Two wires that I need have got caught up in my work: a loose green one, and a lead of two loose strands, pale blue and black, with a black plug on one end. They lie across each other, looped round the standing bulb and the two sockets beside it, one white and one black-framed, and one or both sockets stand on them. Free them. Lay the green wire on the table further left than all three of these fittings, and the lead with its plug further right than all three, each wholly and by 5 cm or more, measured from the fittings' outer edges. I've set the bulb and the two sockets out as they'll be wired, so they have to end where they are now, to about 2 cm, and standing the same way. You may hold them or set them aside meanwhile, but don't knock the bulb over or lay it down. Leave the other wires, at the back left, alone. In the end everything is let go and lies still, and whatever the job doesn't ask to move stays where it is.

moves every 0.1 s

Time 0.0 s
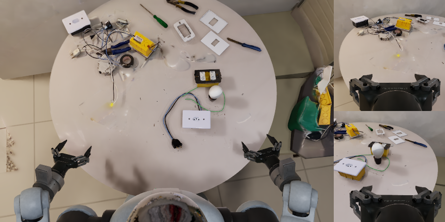C572 R589771308479560577596499527102e585728163 L420772304523560577597495475102e418720159

R493500504498495498500 L510498511499503501500
R486499507497490496500 L521496522498505502500
R487498507498491497500 L520494520500505502500e467502520
R489498506498492498500e533489509 L520494519499505501500e462497522
R489499506498491497500e538486511 L523497521497506502500
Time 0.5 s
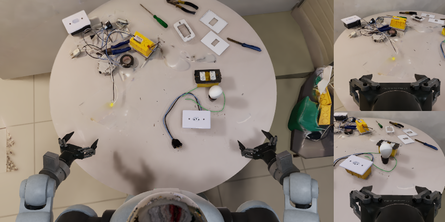C572 R584770310472564572592496539102e596726167 L428771313526563573595497469102e404721168

R489501506497490496500 L528493527499507502500
R491501504498494498500 L520495518499505502500
R491499505498494498500 L519498517498506502500e450475541
R489500505497492498500e534484517 L524499521498507502500
R488499507498491497500e541479521 L526498525498507503500
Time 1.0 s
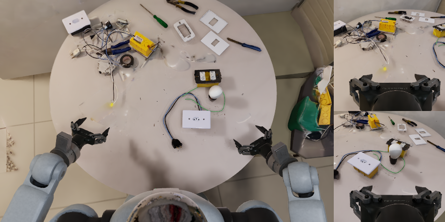C572 R578770313466568565586494551102e611721175 L440768324532566568591498459102e380715190

R493502503498493497500 L518499517498504502500e466477548
R492501503497493497500 L519499516498505503500e472477550
R490501505497492497500 L524500519498506502500
R487499507498491497500e533479527 L527498524498507503500
R491500504498494498500e528476521 L518500517498504502500e482465557
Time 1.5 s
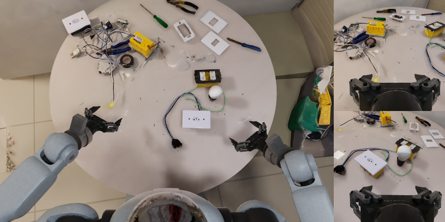C572 R573770315461572558578492562102e625713185 L452767334536570562587499450102e366706218

R493501503498493497500 L518500517500506502500e487463552
R491501505497492497500 L524502518500509502500
R489500506497491497500e528476534 L527501522500510501500
R492499505498493498500e523474526 L523500516499507499500e505513529
R494501504498493497500 L520501516500507500500e503498533
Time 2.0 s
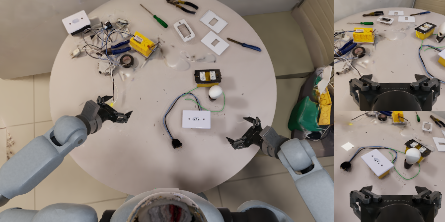C572 R569770317458576550569491572102e636703198 L464767342544571556579500438102e365706237

R492501505498493496500 L526502517500509500500
R489500507497491496500 L531502520500511500500
R492500505498494498500e516473530 L521502514500507500500
R494500506498494497500e514470531 L520503514500507500494
R492502504497492496500 L528504514500510500494e511499535
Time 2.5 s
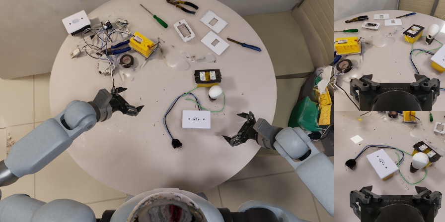C572 R564770320456580541559491580102e643692213 L477768349553570548567500426099e369707254

R491500507498491496500 L532503518500510500500
R494500505499494497500 L520503514500507501500
R494500505498494497495 L521504513500507500500
R491500506497492497495 L526504515500509500500
R491499508498491496500 L533505516500510500500e520497537
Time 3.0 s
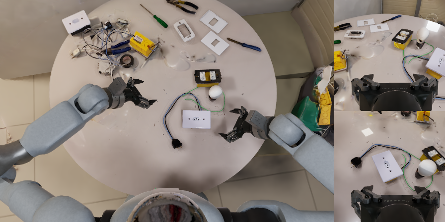C572 R559769322455583532547492588098e645679230 L492769356560570539554500416097e376709269

R494500506498494497500 L521503514500507500500e513490529
R493500505498494498500 L520504514500507500500
R492501506498492497500 L526505515500509500500
R491500507498491496500 L533504517500510500500
R493500505498494497500 L520503515500507500500e518489526
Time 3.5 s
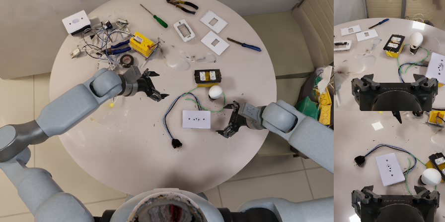C572 R555769325456586524535493593098e643668246 L506771362566570528540500408097e387707285

R493500505498494498500 L520503515500507500494e519485526
R491500505497492497500 L525505516500509501494
R490499507497491496500 L533504517500510500495
R492499506498494497500 L520504515500506500500
R493500506498494498500e486479526 L518504517500506501500
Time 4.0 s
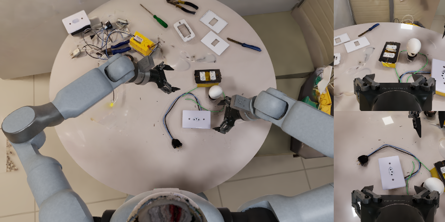C572 R550769327457589514523496597098e638660260 L518773368569570518525500403091e399703297

R491500505498492498500e483477528 L524504516500509501500e532490524
R494500507498492496500 L528502517501509500500e535489524
R494500505498494497500 L519504516501506500500
R496500504499497499500 L507504511
R496500503499497499500 L507502508500502501500
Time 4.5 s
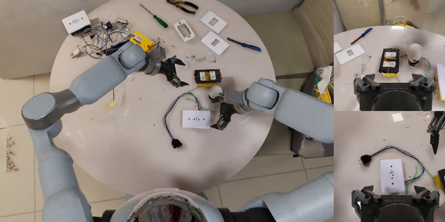C572 R547769329459591507513498599098e631653270 L528774374571570510514500401091e412701306

R495499503499496498500e488488515 L510501508500504501500
R494499504499495498500e486487516 L513500507500504500500
R497500503499496498500 L507502508500502500500
R498500503 L504502506500502500500
R497500502499498499500 L505501504
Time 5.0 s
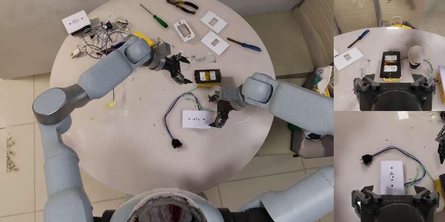C572 R545769330461592504507499600098e627649275 L533774376572569506508500400091e419700309

R497499502 L505500505501502500500
R497499502499498500500 L505501504
R497500501499498500500 L505501504500502500500
R497500502e492493507 L504501503
Re494494505 L501500503
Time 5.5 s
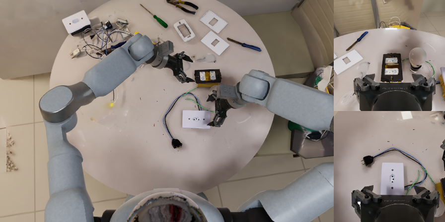C572 R543769330461592501504500600098e624648278 L536775378572569504506500400091e423700311

hold
hold
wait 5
R496511500 L509508501
R491522500 L518517502500501500500
R487532497 L525525500
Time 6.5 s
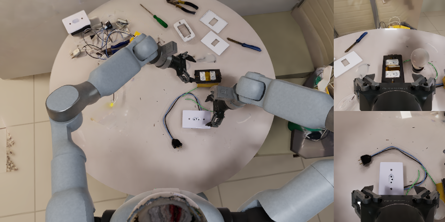C572 R541774331462592502504499600098e622649282 L541778378572569503504501400091e428702312

R485534497499501500500 L524528501500501501500
R486532497 L522525503
R486531498 L522524503
R486531499 L521525503
R490524498 L515520502
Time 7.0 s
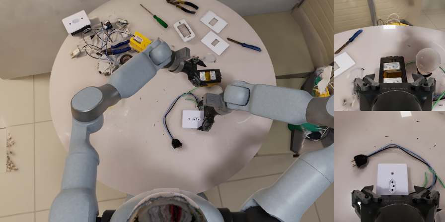C572 R535790331462593502505500600098e617657291 L553790378572570502503501400091e443707312

R493516498 L510514502
R496507500500500500469 L503507503500500500467e510507497
R497502500500500500469 L501504501499500500467
R498500500500500500477 L501500501499499499475
R499500499500500500489 L502499500500499499489
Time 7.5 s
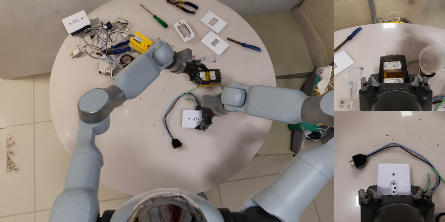C572 R534792331462593502506500600079e615659293 L554793379571570502503501400070e447710312

R499500499500500500489 L502499499500500499489
R499500499500500500489 L502499499500500500489
R501493497 L501496502
R503486494 L501492504
R508486490 L500490507
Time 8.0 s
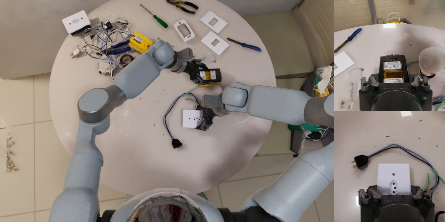C572 R534789330462593502506500600079e617658291 L554791380571570502503500400070e447709312

R513490486 L499490509
R516497482 L497493511
R516500482 L497495513
R515505482 L496496515
R514508484 L495497516
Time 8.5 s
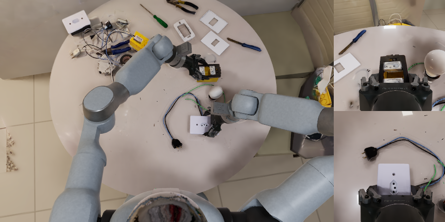C572 R542789322463593502505500600079e623656284 L553789384572570502502500400070e452707312

R511510488e510508490 L494498516
R507511491e507509494 L493499516
R503508494500500501518 L495500510
R500503497500500501518 L499499505
R500501498499500500514 L501499502
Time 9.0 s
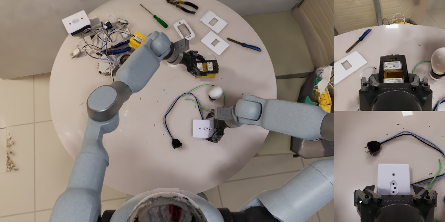C572 R545792320462592503506500600093e626659282 L551789389571570504504501400070e455707312

L501499502
L501499502
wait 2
R507487500
R512473500
R515470505502503501500
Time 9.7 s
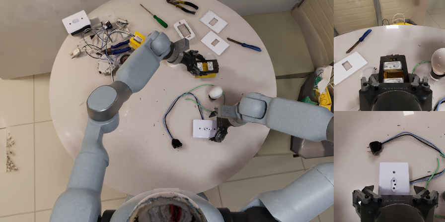C572 R548786320462593502506500600095e628657277 L551788389572570504504501400070e455707312

R516475505502505501500
R517483505503511502489
R515488508504516503489
R514493507504519504483
R515494508504518504489
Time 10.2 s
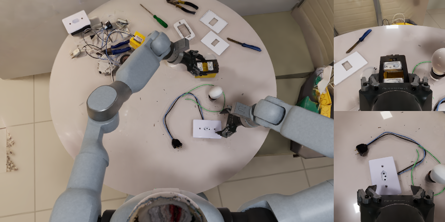C572 R556780324461590517530496595080e638659260 L551788389572570504504501400070e455707312

R516494508504518505485
R516494510505518505490
R516495510505519504485
R515495509504519504490e508516469
R514495509504518504485e506516471
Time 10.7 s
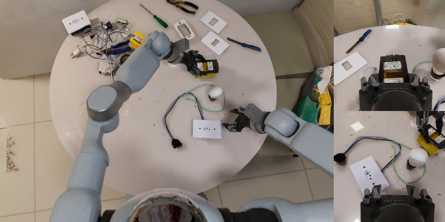C572 R566778329464586536561492579059e644669243 L551788389572570504504501400070e455707312

R515496510504518504490
R512498509504518505485
R510499509504518504489
R508501509504518504485
R505503509504518504490
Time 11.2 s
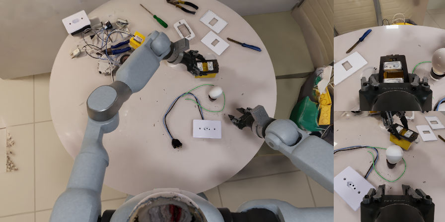C572 R572778335473580554584492554038e645676235 L551788389572570504504501400070e455707312

R503506509504518504491
R501508508504517503495
R499511507504516503494
R496513507503516503500
R494515506502516503494e489492551
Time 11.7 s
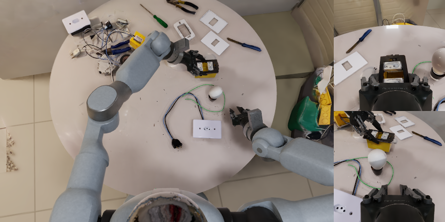C572 R574782341488574566597496522028e643671250 L551788389572570504504501400070e455707312

R492513506502513503500
R492512504502509502500
R496506502501505501500
R497505502501504501500
R498504504501506501500
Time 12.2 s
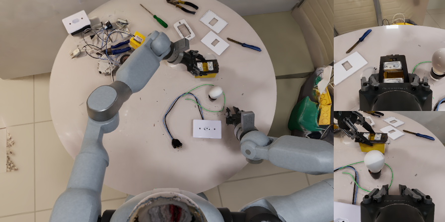C572 R572786343496572569600499508025e639672264 L551788389572570504504501400070e455707312

R496506503501505501500
R496505504501504501500
R498505503501505500500
R498504504501505500500
R497504502501504501500
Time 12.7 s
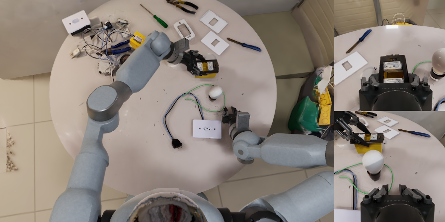C572 R571788345501571571600500499025e635674271 L551788389572570504504501400070e455707312

R499502502
hold
hold
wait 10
R500505507 L500500500500500500490
R500510515
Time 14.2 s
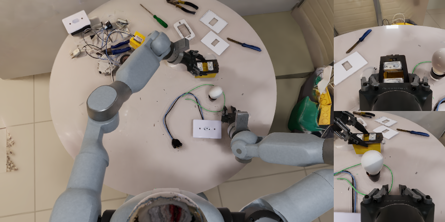C572 R571790346502570571600500497025e634675274 L551788389572570504504501400070e455707312

R501517524500501500495
R502521528500502500495
R501515520
R501512513
R500514511e488501516
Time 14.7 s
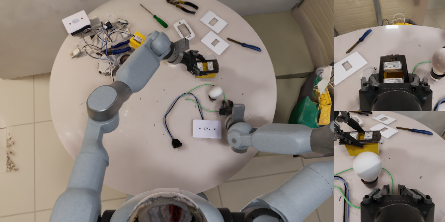C572 R571798356503570571600501495020e629679282 L551788389572570504504501400070e455707312

R500512510e488499517
R501509506
R501506503500499499489
R501506500500499500489
R500505499500500500489
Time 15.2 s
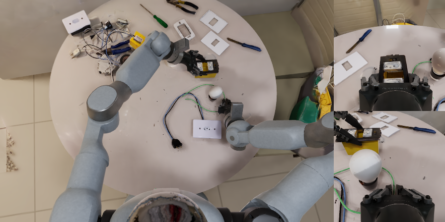C572 R571801358503570571600500496010e625679286 L551788389572570504504501400070e455707312

R501504499500500500495e493496509
R500503499500500500492e493495508
R500500500500499499495
hold
hold
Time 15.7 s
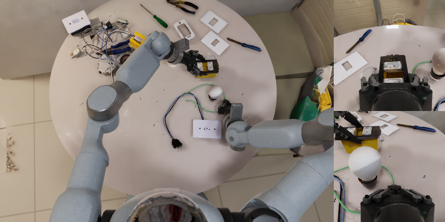C572 R571802358503570571600500496002e624678288 L551788389572570504504501400070e455707312

hold
R503487499
R506474497
R507463497
R506460496
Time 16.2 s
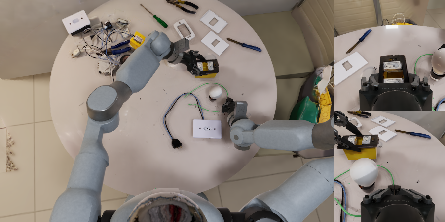C572 R573792357503571571600499496002e628671282 L551788389572570504504501400070e455707312

R504451498
R502444499
R499439501e519482457
R498438501e518488456
R498437502
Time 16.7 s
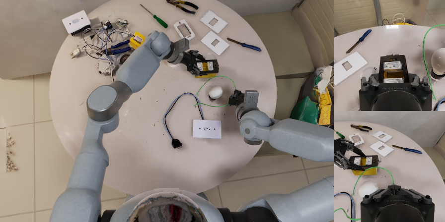C572 R575766356504571570600499496002e637662264 L551788389572570504504501400070e455707312

R497436503
R498445503
R497453503
R498473502
R498488502
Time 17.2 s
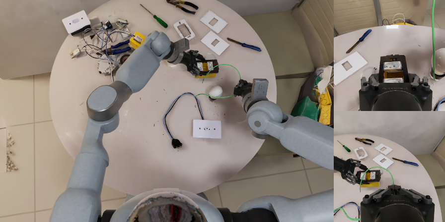C572 R574745357503570571600500496002e640659253 L551788389572570504504501400070e455707312

hold
hold
hold
hold
hold
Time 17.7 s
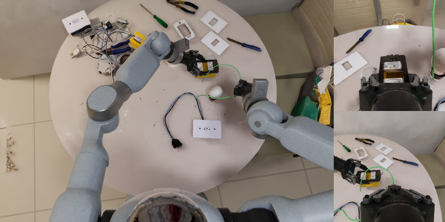C572 R574745357503570571600500496002e640659253 L551788389572570504504501400070e455707312

hold
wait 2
R485501497500495500499
R470502494500490500499
R473503495500491500499
R473504494500491500499
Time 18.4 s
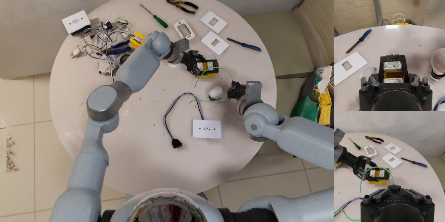C572 R566745355496570571600500506002e639658255 L551788389572570504504501400070e455707312

R467504494500488500499
R461504492499486500499
R477503495499492500499
R477502495500492500499
R469503494500489500499
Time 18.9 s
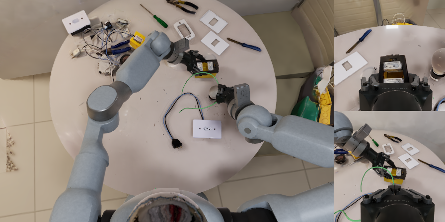C572 R551746352483570569597500524002e637656260 L551788389572570504504501400070e455707312

R461504492500487500499
R477503495500492500499
R477503494500492500499e496500511
R469503494500489500499
R461504492499487500499
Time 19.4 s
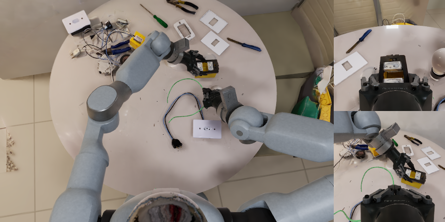C572 R536747349470570565591500541002e633653267 L551788389572570504504501400070e455707312

R477503495499492500499
R478503497500492500499
R471504495500489500499
R463504493500487500499
R478502497500493500499
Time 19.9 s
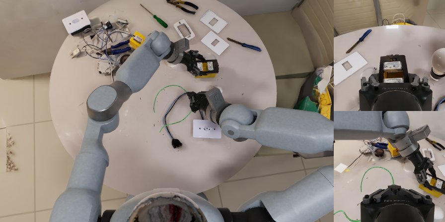C572 R522749345460570559582500557002e627651276 L551788389572570504504501400070e454707312

R478502497500493500499 L502501495
R470503495500489500499 L503501490
R462504494500487500499 L505501485
R478503497500493500499 L505501488
R478503497500492500499e491504513 L506501488
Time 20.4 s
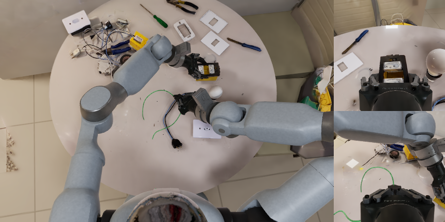C572 R509750343451570551572500569002e621650284 L552788385571570504504502400070e449708312

R470503495500489500499e487504517 L504502488
R463503494500487500499 L504503485
R477502497500493500499 L504502489
R478504498500492500499 L504503492
R470507495500488500499 L501505495
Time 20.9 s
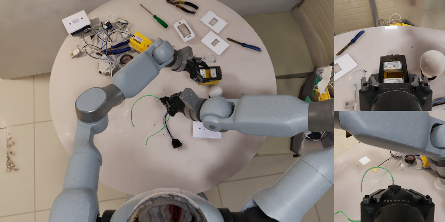C572 R495751340442570542559500581002e614650291 L554789380572570504504502400070e445709312

R467507495500488500499 L500506495
R469512497500487500499 L500507496
R468517498500484500499 L500509497
R478515501500489500499 L500508497
R484520504500495500499 L500505499500500500518
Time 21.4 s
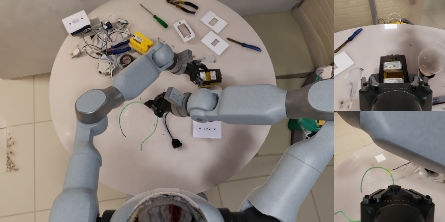C572 R481757338435570529540500592002e603653301 L554792379572569504504502400070e444710311

R483527504 L500502500500500500518
R483531502499498500499 L499502500500500501515
R489533505e487527515 L492496500500500501505
R495537508e490530513 L485490500
R497539508 L482485500
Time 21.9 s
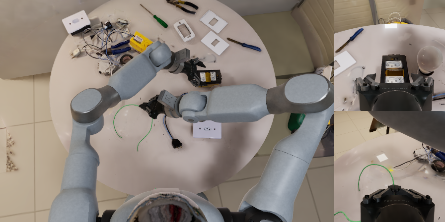C572 R475772340434570527538500593002e596664308 L550790379571570504504502400086e441709312

R498526505 L490489499
R500527505 L488485497
R500532507 L480479497e474496498
R502541507 L472474501e469494497
R501528504 L485482499
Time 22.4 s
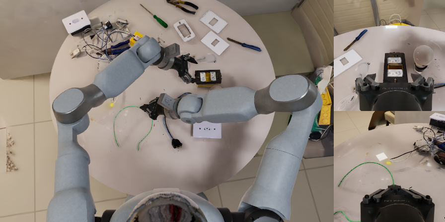C572 R475786343434570527538500592002e592673311 L541780379571570505504502400086e429706311

R501523504 L485483497
R500524505 L478481496
R501530505 L470475501
R501520503 L483484500
R501515502 L485485498
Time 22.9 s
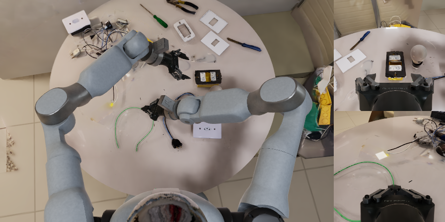C572 R475796345434570527538500592002e588680313 L531772379571570504504502400086e419701309

R501515502e489503504 L478483497
R501519501e487504505 L468478502
R501513500 L481486500
R501506500500500499517 L483487499
R500502499500500500517 L477484497
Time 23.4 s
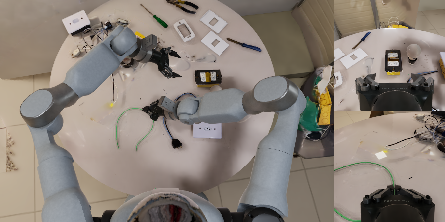C572 R475801346434570527538500592009e585681314 L520764378571570504503502400086e411698307

R500501499500500500513 L467479502
L480486501
R502499499500500500507e496494501 L483487500e489499494
R503496498500500500507e498491501 L477484498e485498492
R502493498500499500505 L468480502
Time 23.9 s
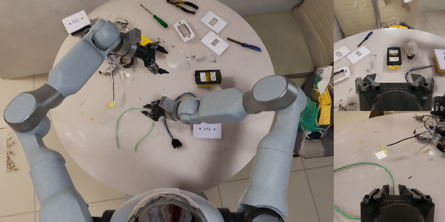C572 R476800346434570527538500592023e585679314 L506755379571570504504502400086e403694303

R501495499 L480488501
R506491498500500500506 L482487500
R511485495500500500506 L476484499
R513481494 L467479503
R509488496 L479487502
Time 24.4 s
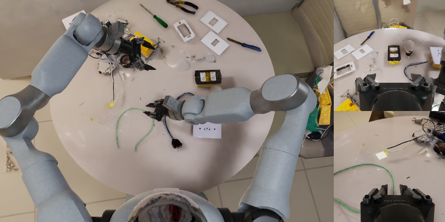C572 R479794344434570527538500592029e589674312 L495747379571570504504502400086e396690299

R512487491499502499507 L483489501
R519482485498503498507 L480488500
R518481485498502498505 L479487502
R518486481496506496506 L489494502
R521490475494511493505 L497499500
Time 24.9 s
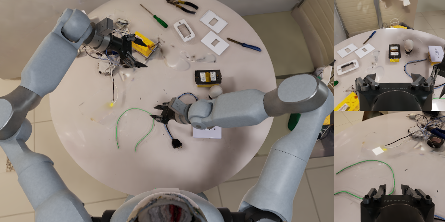C572 R489788338441575529547502588038e596666308 L488743379571570504504502400086e393688297

R513492478495507495500
R511491477495507496506
R518493476494511493505
R512493477496507495500
R511492477496507496505e508497495
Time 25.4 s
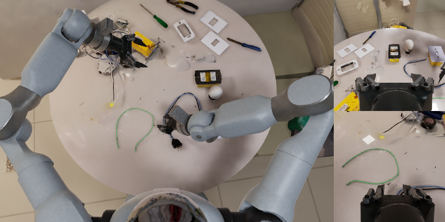C572 R498786327455584531560504580045e599661306 L488743379571570504504502400086e393688297

R518493474494511494505e509497494
R511493477495507495500
R511493478495507495506 Le499494500
R518493476494511494505 Le499493500
R511494478496507496500
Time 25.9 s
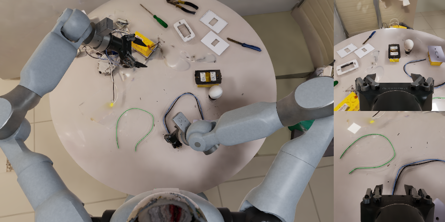C572 R507783315470591528574504567053e601659304 L487742379571570504503502400086e393686297

R510494481497506496505
R513494481496508495505
R510494481496507496500
R506495487497504497500
R505496490498503497500
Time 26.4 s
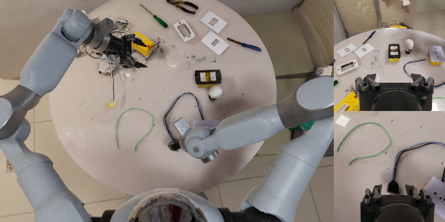C572 R513782307480595525582502558058e601657303 L487743379571570504504502400086e393686297

R505496492498503498500
R504497492498503499500e502502499
R504497495499503499500
R502498494499502499500
R502499494499502499500
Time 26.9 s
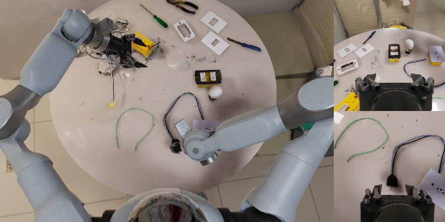C572 R516781304484596524584501554058e601657303 L487743379571570504504502400086e393686297

R502499495499502499500 Le500494500
R502498495499502499500 Le500493500
R501498496
R500499498
hold
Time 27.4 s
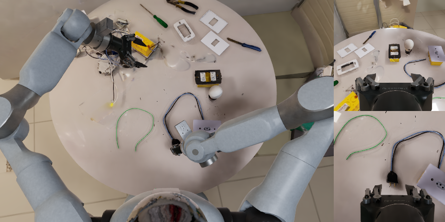C572 R517781302486596523586500552058e601657303 L487743379571570504504502400086e393685297

hold
hold
hold
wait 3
R498514503
R497529507500499499500
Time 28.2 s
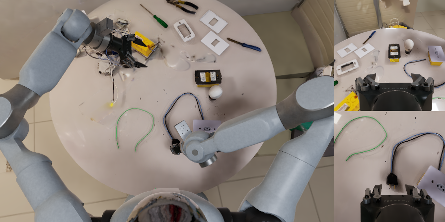C572 R516783303486596524585500552058e600659304 L487743379571570504504502400086e393684297

R499526503
R498526504
R496531506
R497533506499499500500
R498526505
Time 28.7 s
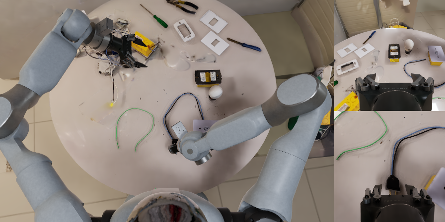C572 R515797306486596523584500554058e595668309 L487743379571570504504502400086e393684297

R499520504
R499512501499501500466
R500505500499501500466
R499502499500500500475
R499502499500500500487
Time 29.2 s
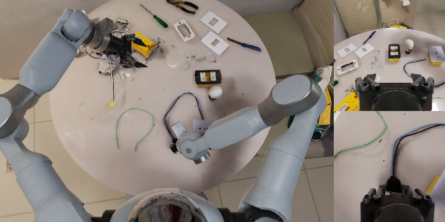C572 R514800307486596523585500553038e593670310 L487743379571570504504502400086e393684297

R500502499500500500487
R500501499499500500487
R500491503
R501480508
R499467516503500501490
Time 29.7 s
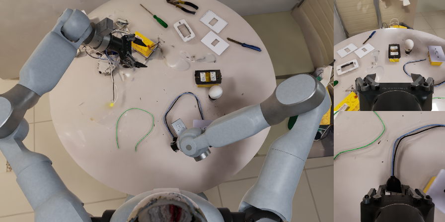C572 R515796309486597522585500553038e595667308 L487743379571570504504502400086e393684297

R498461518505500503490
R499456520506499504490e523476482
R499452522507500504490
R498449524508500505490
R499449523508499505490
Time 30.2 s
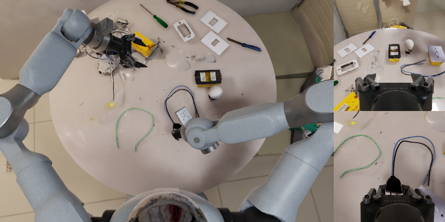C572 R515774319480593532585500553038e605655299 L487743379571570504504502400086e393684297

R500449523508500505490
R499449523508500505490
R498448521508500505490
R499447520508500505490
R498445518506500504490
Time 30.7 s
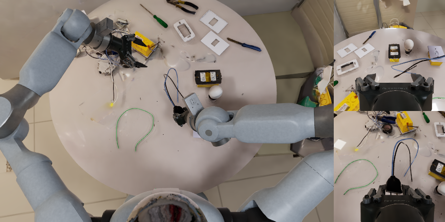C572 R515750329474587542585500553038e616645286 L487743379571570504504502400086e393684297

R499443517505500503490
R498440518506500503490
R499439518506500503490
R498448514505500503490
R499456513505500503490
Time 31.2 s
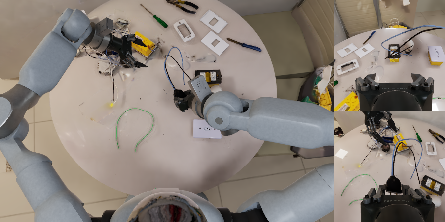C572 R515725335470583547585500553038e621638275 L487743379571570504504502400086e393684297

R499476507503500501490
R499489504e498492495
R499497501e498494497
R500498501
hold
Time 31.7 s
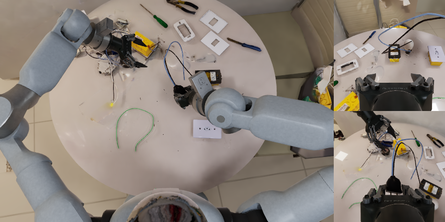C572 R514721336470582549585500553038e622636272 L487743379571570504504502400086e393684297

hold
hold
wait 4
R515500501500498500490
R530501502500495500490
R528501501499497500490
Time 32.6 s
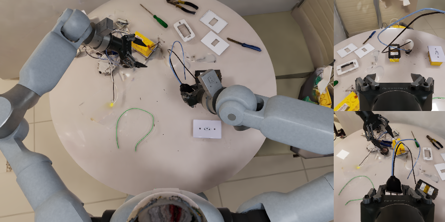C572 R521720337468582548582499557038e627640266 L487743379571570504504502400086e393684297

R527502500499497500490e517508473
R532501502500495500490e512494463
R540501503499497500490
R529500503
R529499503500498499490e496481472
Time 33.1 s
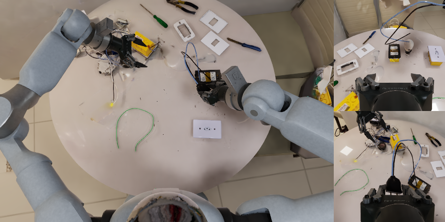C572 R535721338464582544578500563038e632638251 L487743379571570504504502400086e393684297

R533500502500495499490e496481468
R542501504500496499490
R529501503
R527500503499498500490e500497484
R531500502499496500490e500496483
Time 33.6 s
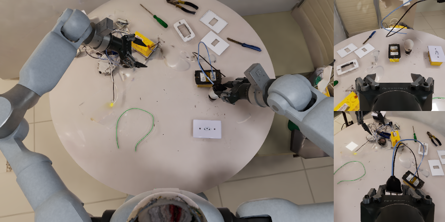C572 R550721338461583540572500569038e632634240 L487743379571570504504502400086e393684297

R541500505500497499490
R528500503
R526500503500497501490e496493490
R531500502499495500490e492486491
R542501504499497498490
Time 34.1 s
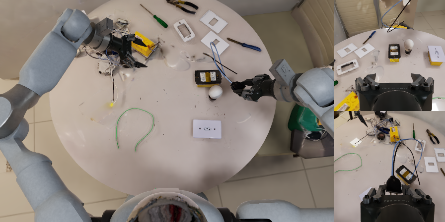C572 R566722340459583537566500575038e632633234 L487743379571570504504502400086e393684297

R528500504
R527500503500497500490e490485499
R532500502500495500490e487481501
R543502504499496498490
R529501503
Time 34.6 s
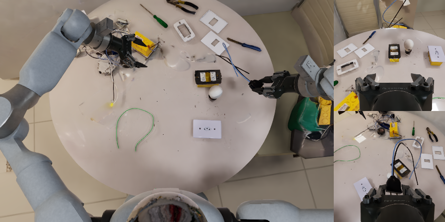C572 R581721341457584533561500580038e630629233 L487743379571570504504502400086e393684297

R528502503500498500490
R532504502500495500490
R539505504499496500490e502504508
R527503503e501502507
R526510503499498499490
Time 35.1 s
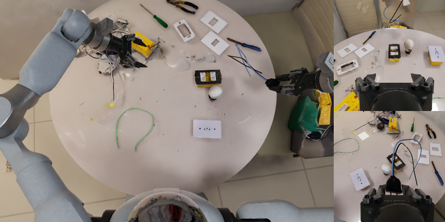C572 R595723342455584530555500584038e631631235 L487743379571570504504502400086e393684297

R528516501499495499490
R533521502499495499490
R523513502499497499490
R515519502499499498490
R512528502498500497490e506512510
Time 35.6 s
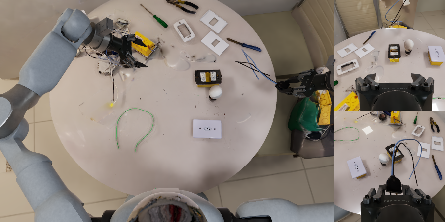C572 R606732343456586526549500587038e632634241 L487743379571570504504502400086e393684297

R514536500497501497490e507515512
R509524501
R505525501499500498490
R503531502499500497490
R503539499498500497490
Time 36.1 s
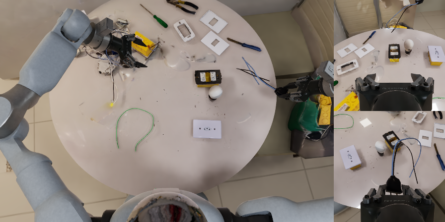C572 R611747343460589524550499586038e634639246 L487743379571570504504502400086e393684297

R501527498
R501527498498499498490
R501532501498499497490
R503539499497500497490e504516516
R502527499e504514509
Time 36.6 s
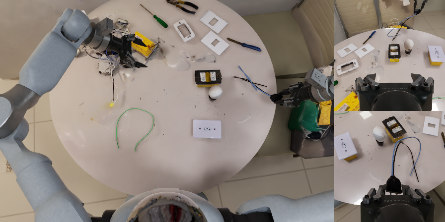C572 R612762343464591520549500587038e635644253 L487743379571570504504502400086e393684297

R501527500499501498490
R502532501499500497490
R501538497497500497490
R502527498498500497490
R500526499498500497490
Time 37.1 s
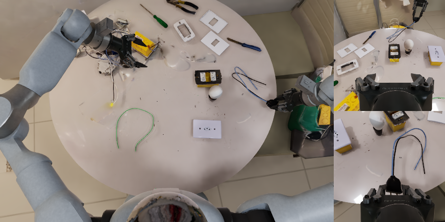C572 R613776342469593518550500587038e635649260 L487743379571570504504502400086e393684297

R500532500498500496490
R499539497496500495490
R499527497497500497490e499513514
R499526498498499497490e499514513
R500532499498500496490
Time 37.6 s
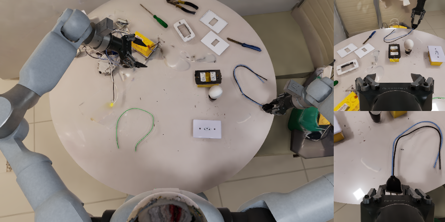C572 R614791342475596515550500587038e633654268 L487743379571570504504502400086e393684297

R499528497497500497490
R499521498
R500520501
R500514500500500500521
R499505500500500500520
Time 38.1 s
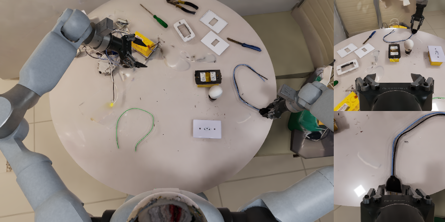C572 R614800341477596513550501587047e631659274 L487743379571570504504502400086e393684297

R499500501501500500516
R499501501500500500505
hold
hold
hold
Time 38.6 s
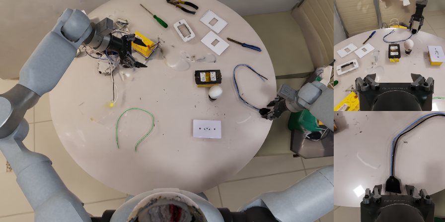C572 R614801342477596513550500587057e631658274 L487743379571570504504502400086e393684297

R502488498
R505475496
R495464492501498500500e510484471
R483460488501495501500e510483467
R468471487501493503510
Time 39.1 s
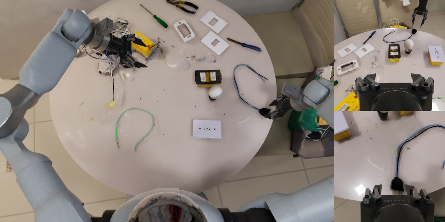C572 R610787338476596512546500589059e634653265 L487743379571570504504502400086e393684297

R465484489501493503510
R465492487500493502507
R466492488501493502508
R464492489501492502507
R465493489500493502505
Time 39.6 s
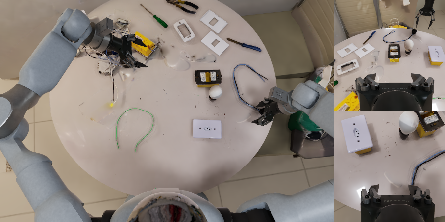C572 R594782332471595510535501594073e634649262 L487743379571570504504502400086e393684297

R465492489500493501507
R464491490501492502506e501499498
R464491490501492502505e501501498
R465492489501493502508
R464492488501493502507
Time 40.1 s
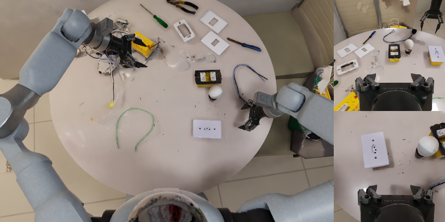C572 R577778327467594507523500597083e633648262 L487743379571570504504502400086e393684297

R465492489500493502505
R465491490500493502507
R468493490501493501506
R473495490500494501505
R478496492500495501500
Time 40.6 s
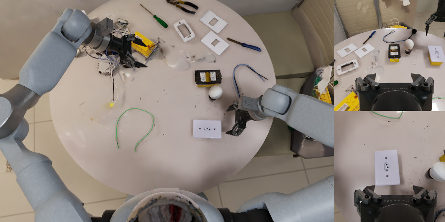C572 R562775322464593504512500599091e631646265 L487743379571570504504502400086e393684297

R487497495500497501500e501503501
R489498495500498501500e502504500
R489498496500498501500
R489498496
R491499497500498500500
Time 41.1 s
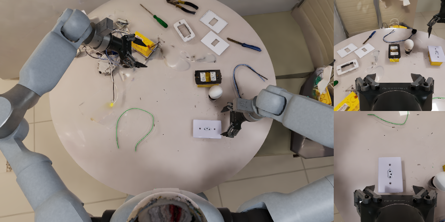C572 R557773321463593503509500600092e631646266 L487743379571570504504502400086e393684297

R493499497
R493499497500498500500
R493499497
R493499497
R495499498500499501500
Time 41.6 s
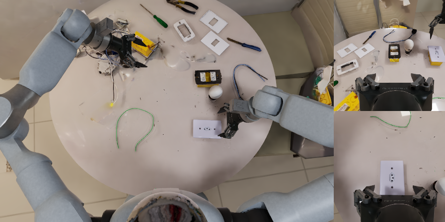C572 R554773319462593503507500600092e630646268 L487743379571570504504502400086e393684297

R497500499
hold
hold
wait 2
R496509500
R491518501
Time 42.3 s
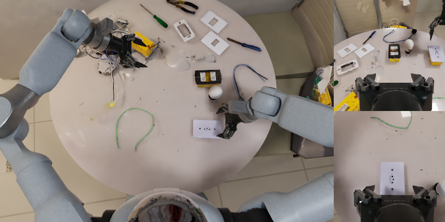C572 R552775319462592503506500600092e629647270 L487743379571570504504502400086e393684297

R487528500
R485533500
R488527499
R491522499
R491522502
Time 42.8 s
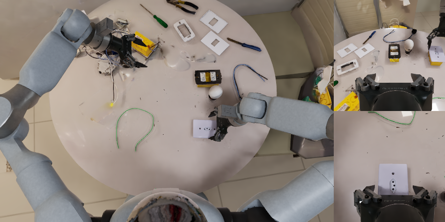C572 R546788320462592503506500600092e625653280 L487743379571570504504502400086e393684297

R493519500
R495514500
R497507501500501500475
R499503501500501500475e502505500
R500500501500500499481
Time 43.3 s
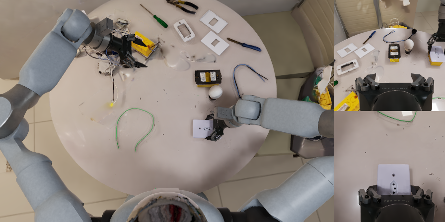C572 R544793320462592502506500600079e623656284 L487743379571570504504502400086e393684297

R500500500500500500489
R500500500500500500489
R500500500500500500489
R498493502
R496486504
R490485510
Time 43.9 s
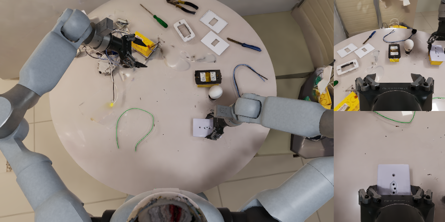C572 R543790321462593502507500600079e623655284 L487743379571570504504502400086e393684297

R486489513
R485495516
R485500517
R485505516
R486508515
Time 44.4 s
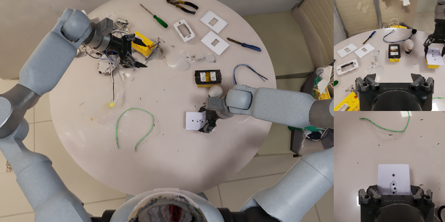C572 R536789328462592502506500600079e617655290 L487743379571570504504502400086e393684297

R489511511
R492513508
R496508504500499500518
R498502502500499500518
R500500501500500500514
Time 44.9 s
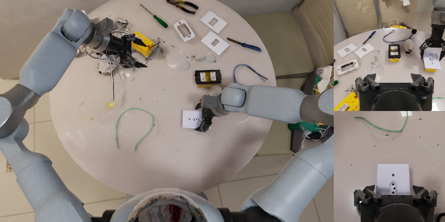C572 R534793330462593502506500600093e614658294 L487743379571570504504502400086e393684297

Re503503498
hold
hold
hold
R504490500
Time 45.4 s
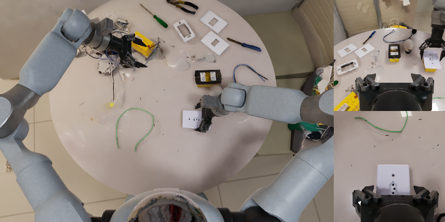C572 R534792330462592502506500600095e615658293 L487743379571570504504502400086e393684297

R508480499
R513467500
R516460499
R517457500
R517457499
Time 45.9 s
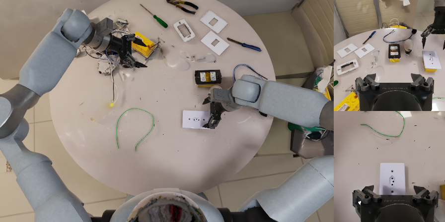C572 R541775330462592502506501600095e621649283 L487743379571570504504502400086e393684297

R514465499
R511472500
R506486499
R502495500
hold
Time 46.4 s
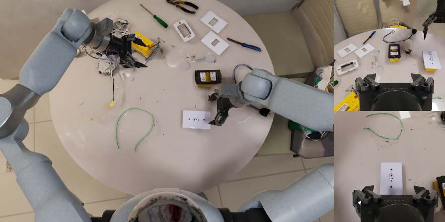C572 R544766330462592502506500600095e624645276 L487743379571570504504502400086e393684297

hold
hold
hold
hold
hold
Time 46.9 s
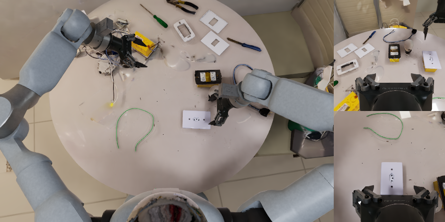C572 R544766330462592502506500600095e624645276 L487743379571570504504502400086e393684297

hold
hold
hold
hold
hold
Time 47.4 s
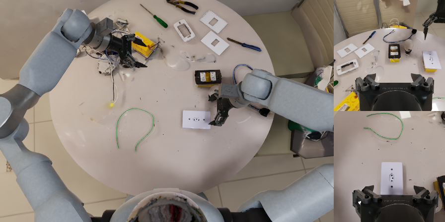C572 R544766330462592502506500600095e624645276 L487743379571570504504502400086e393684297

hold
hold
hold
hold
hold
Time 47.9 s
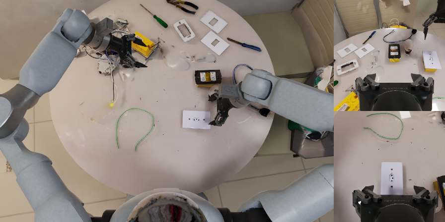C572 R544766330462592502506500600095e624645276 L487743379571570504504502400086e393684297

done
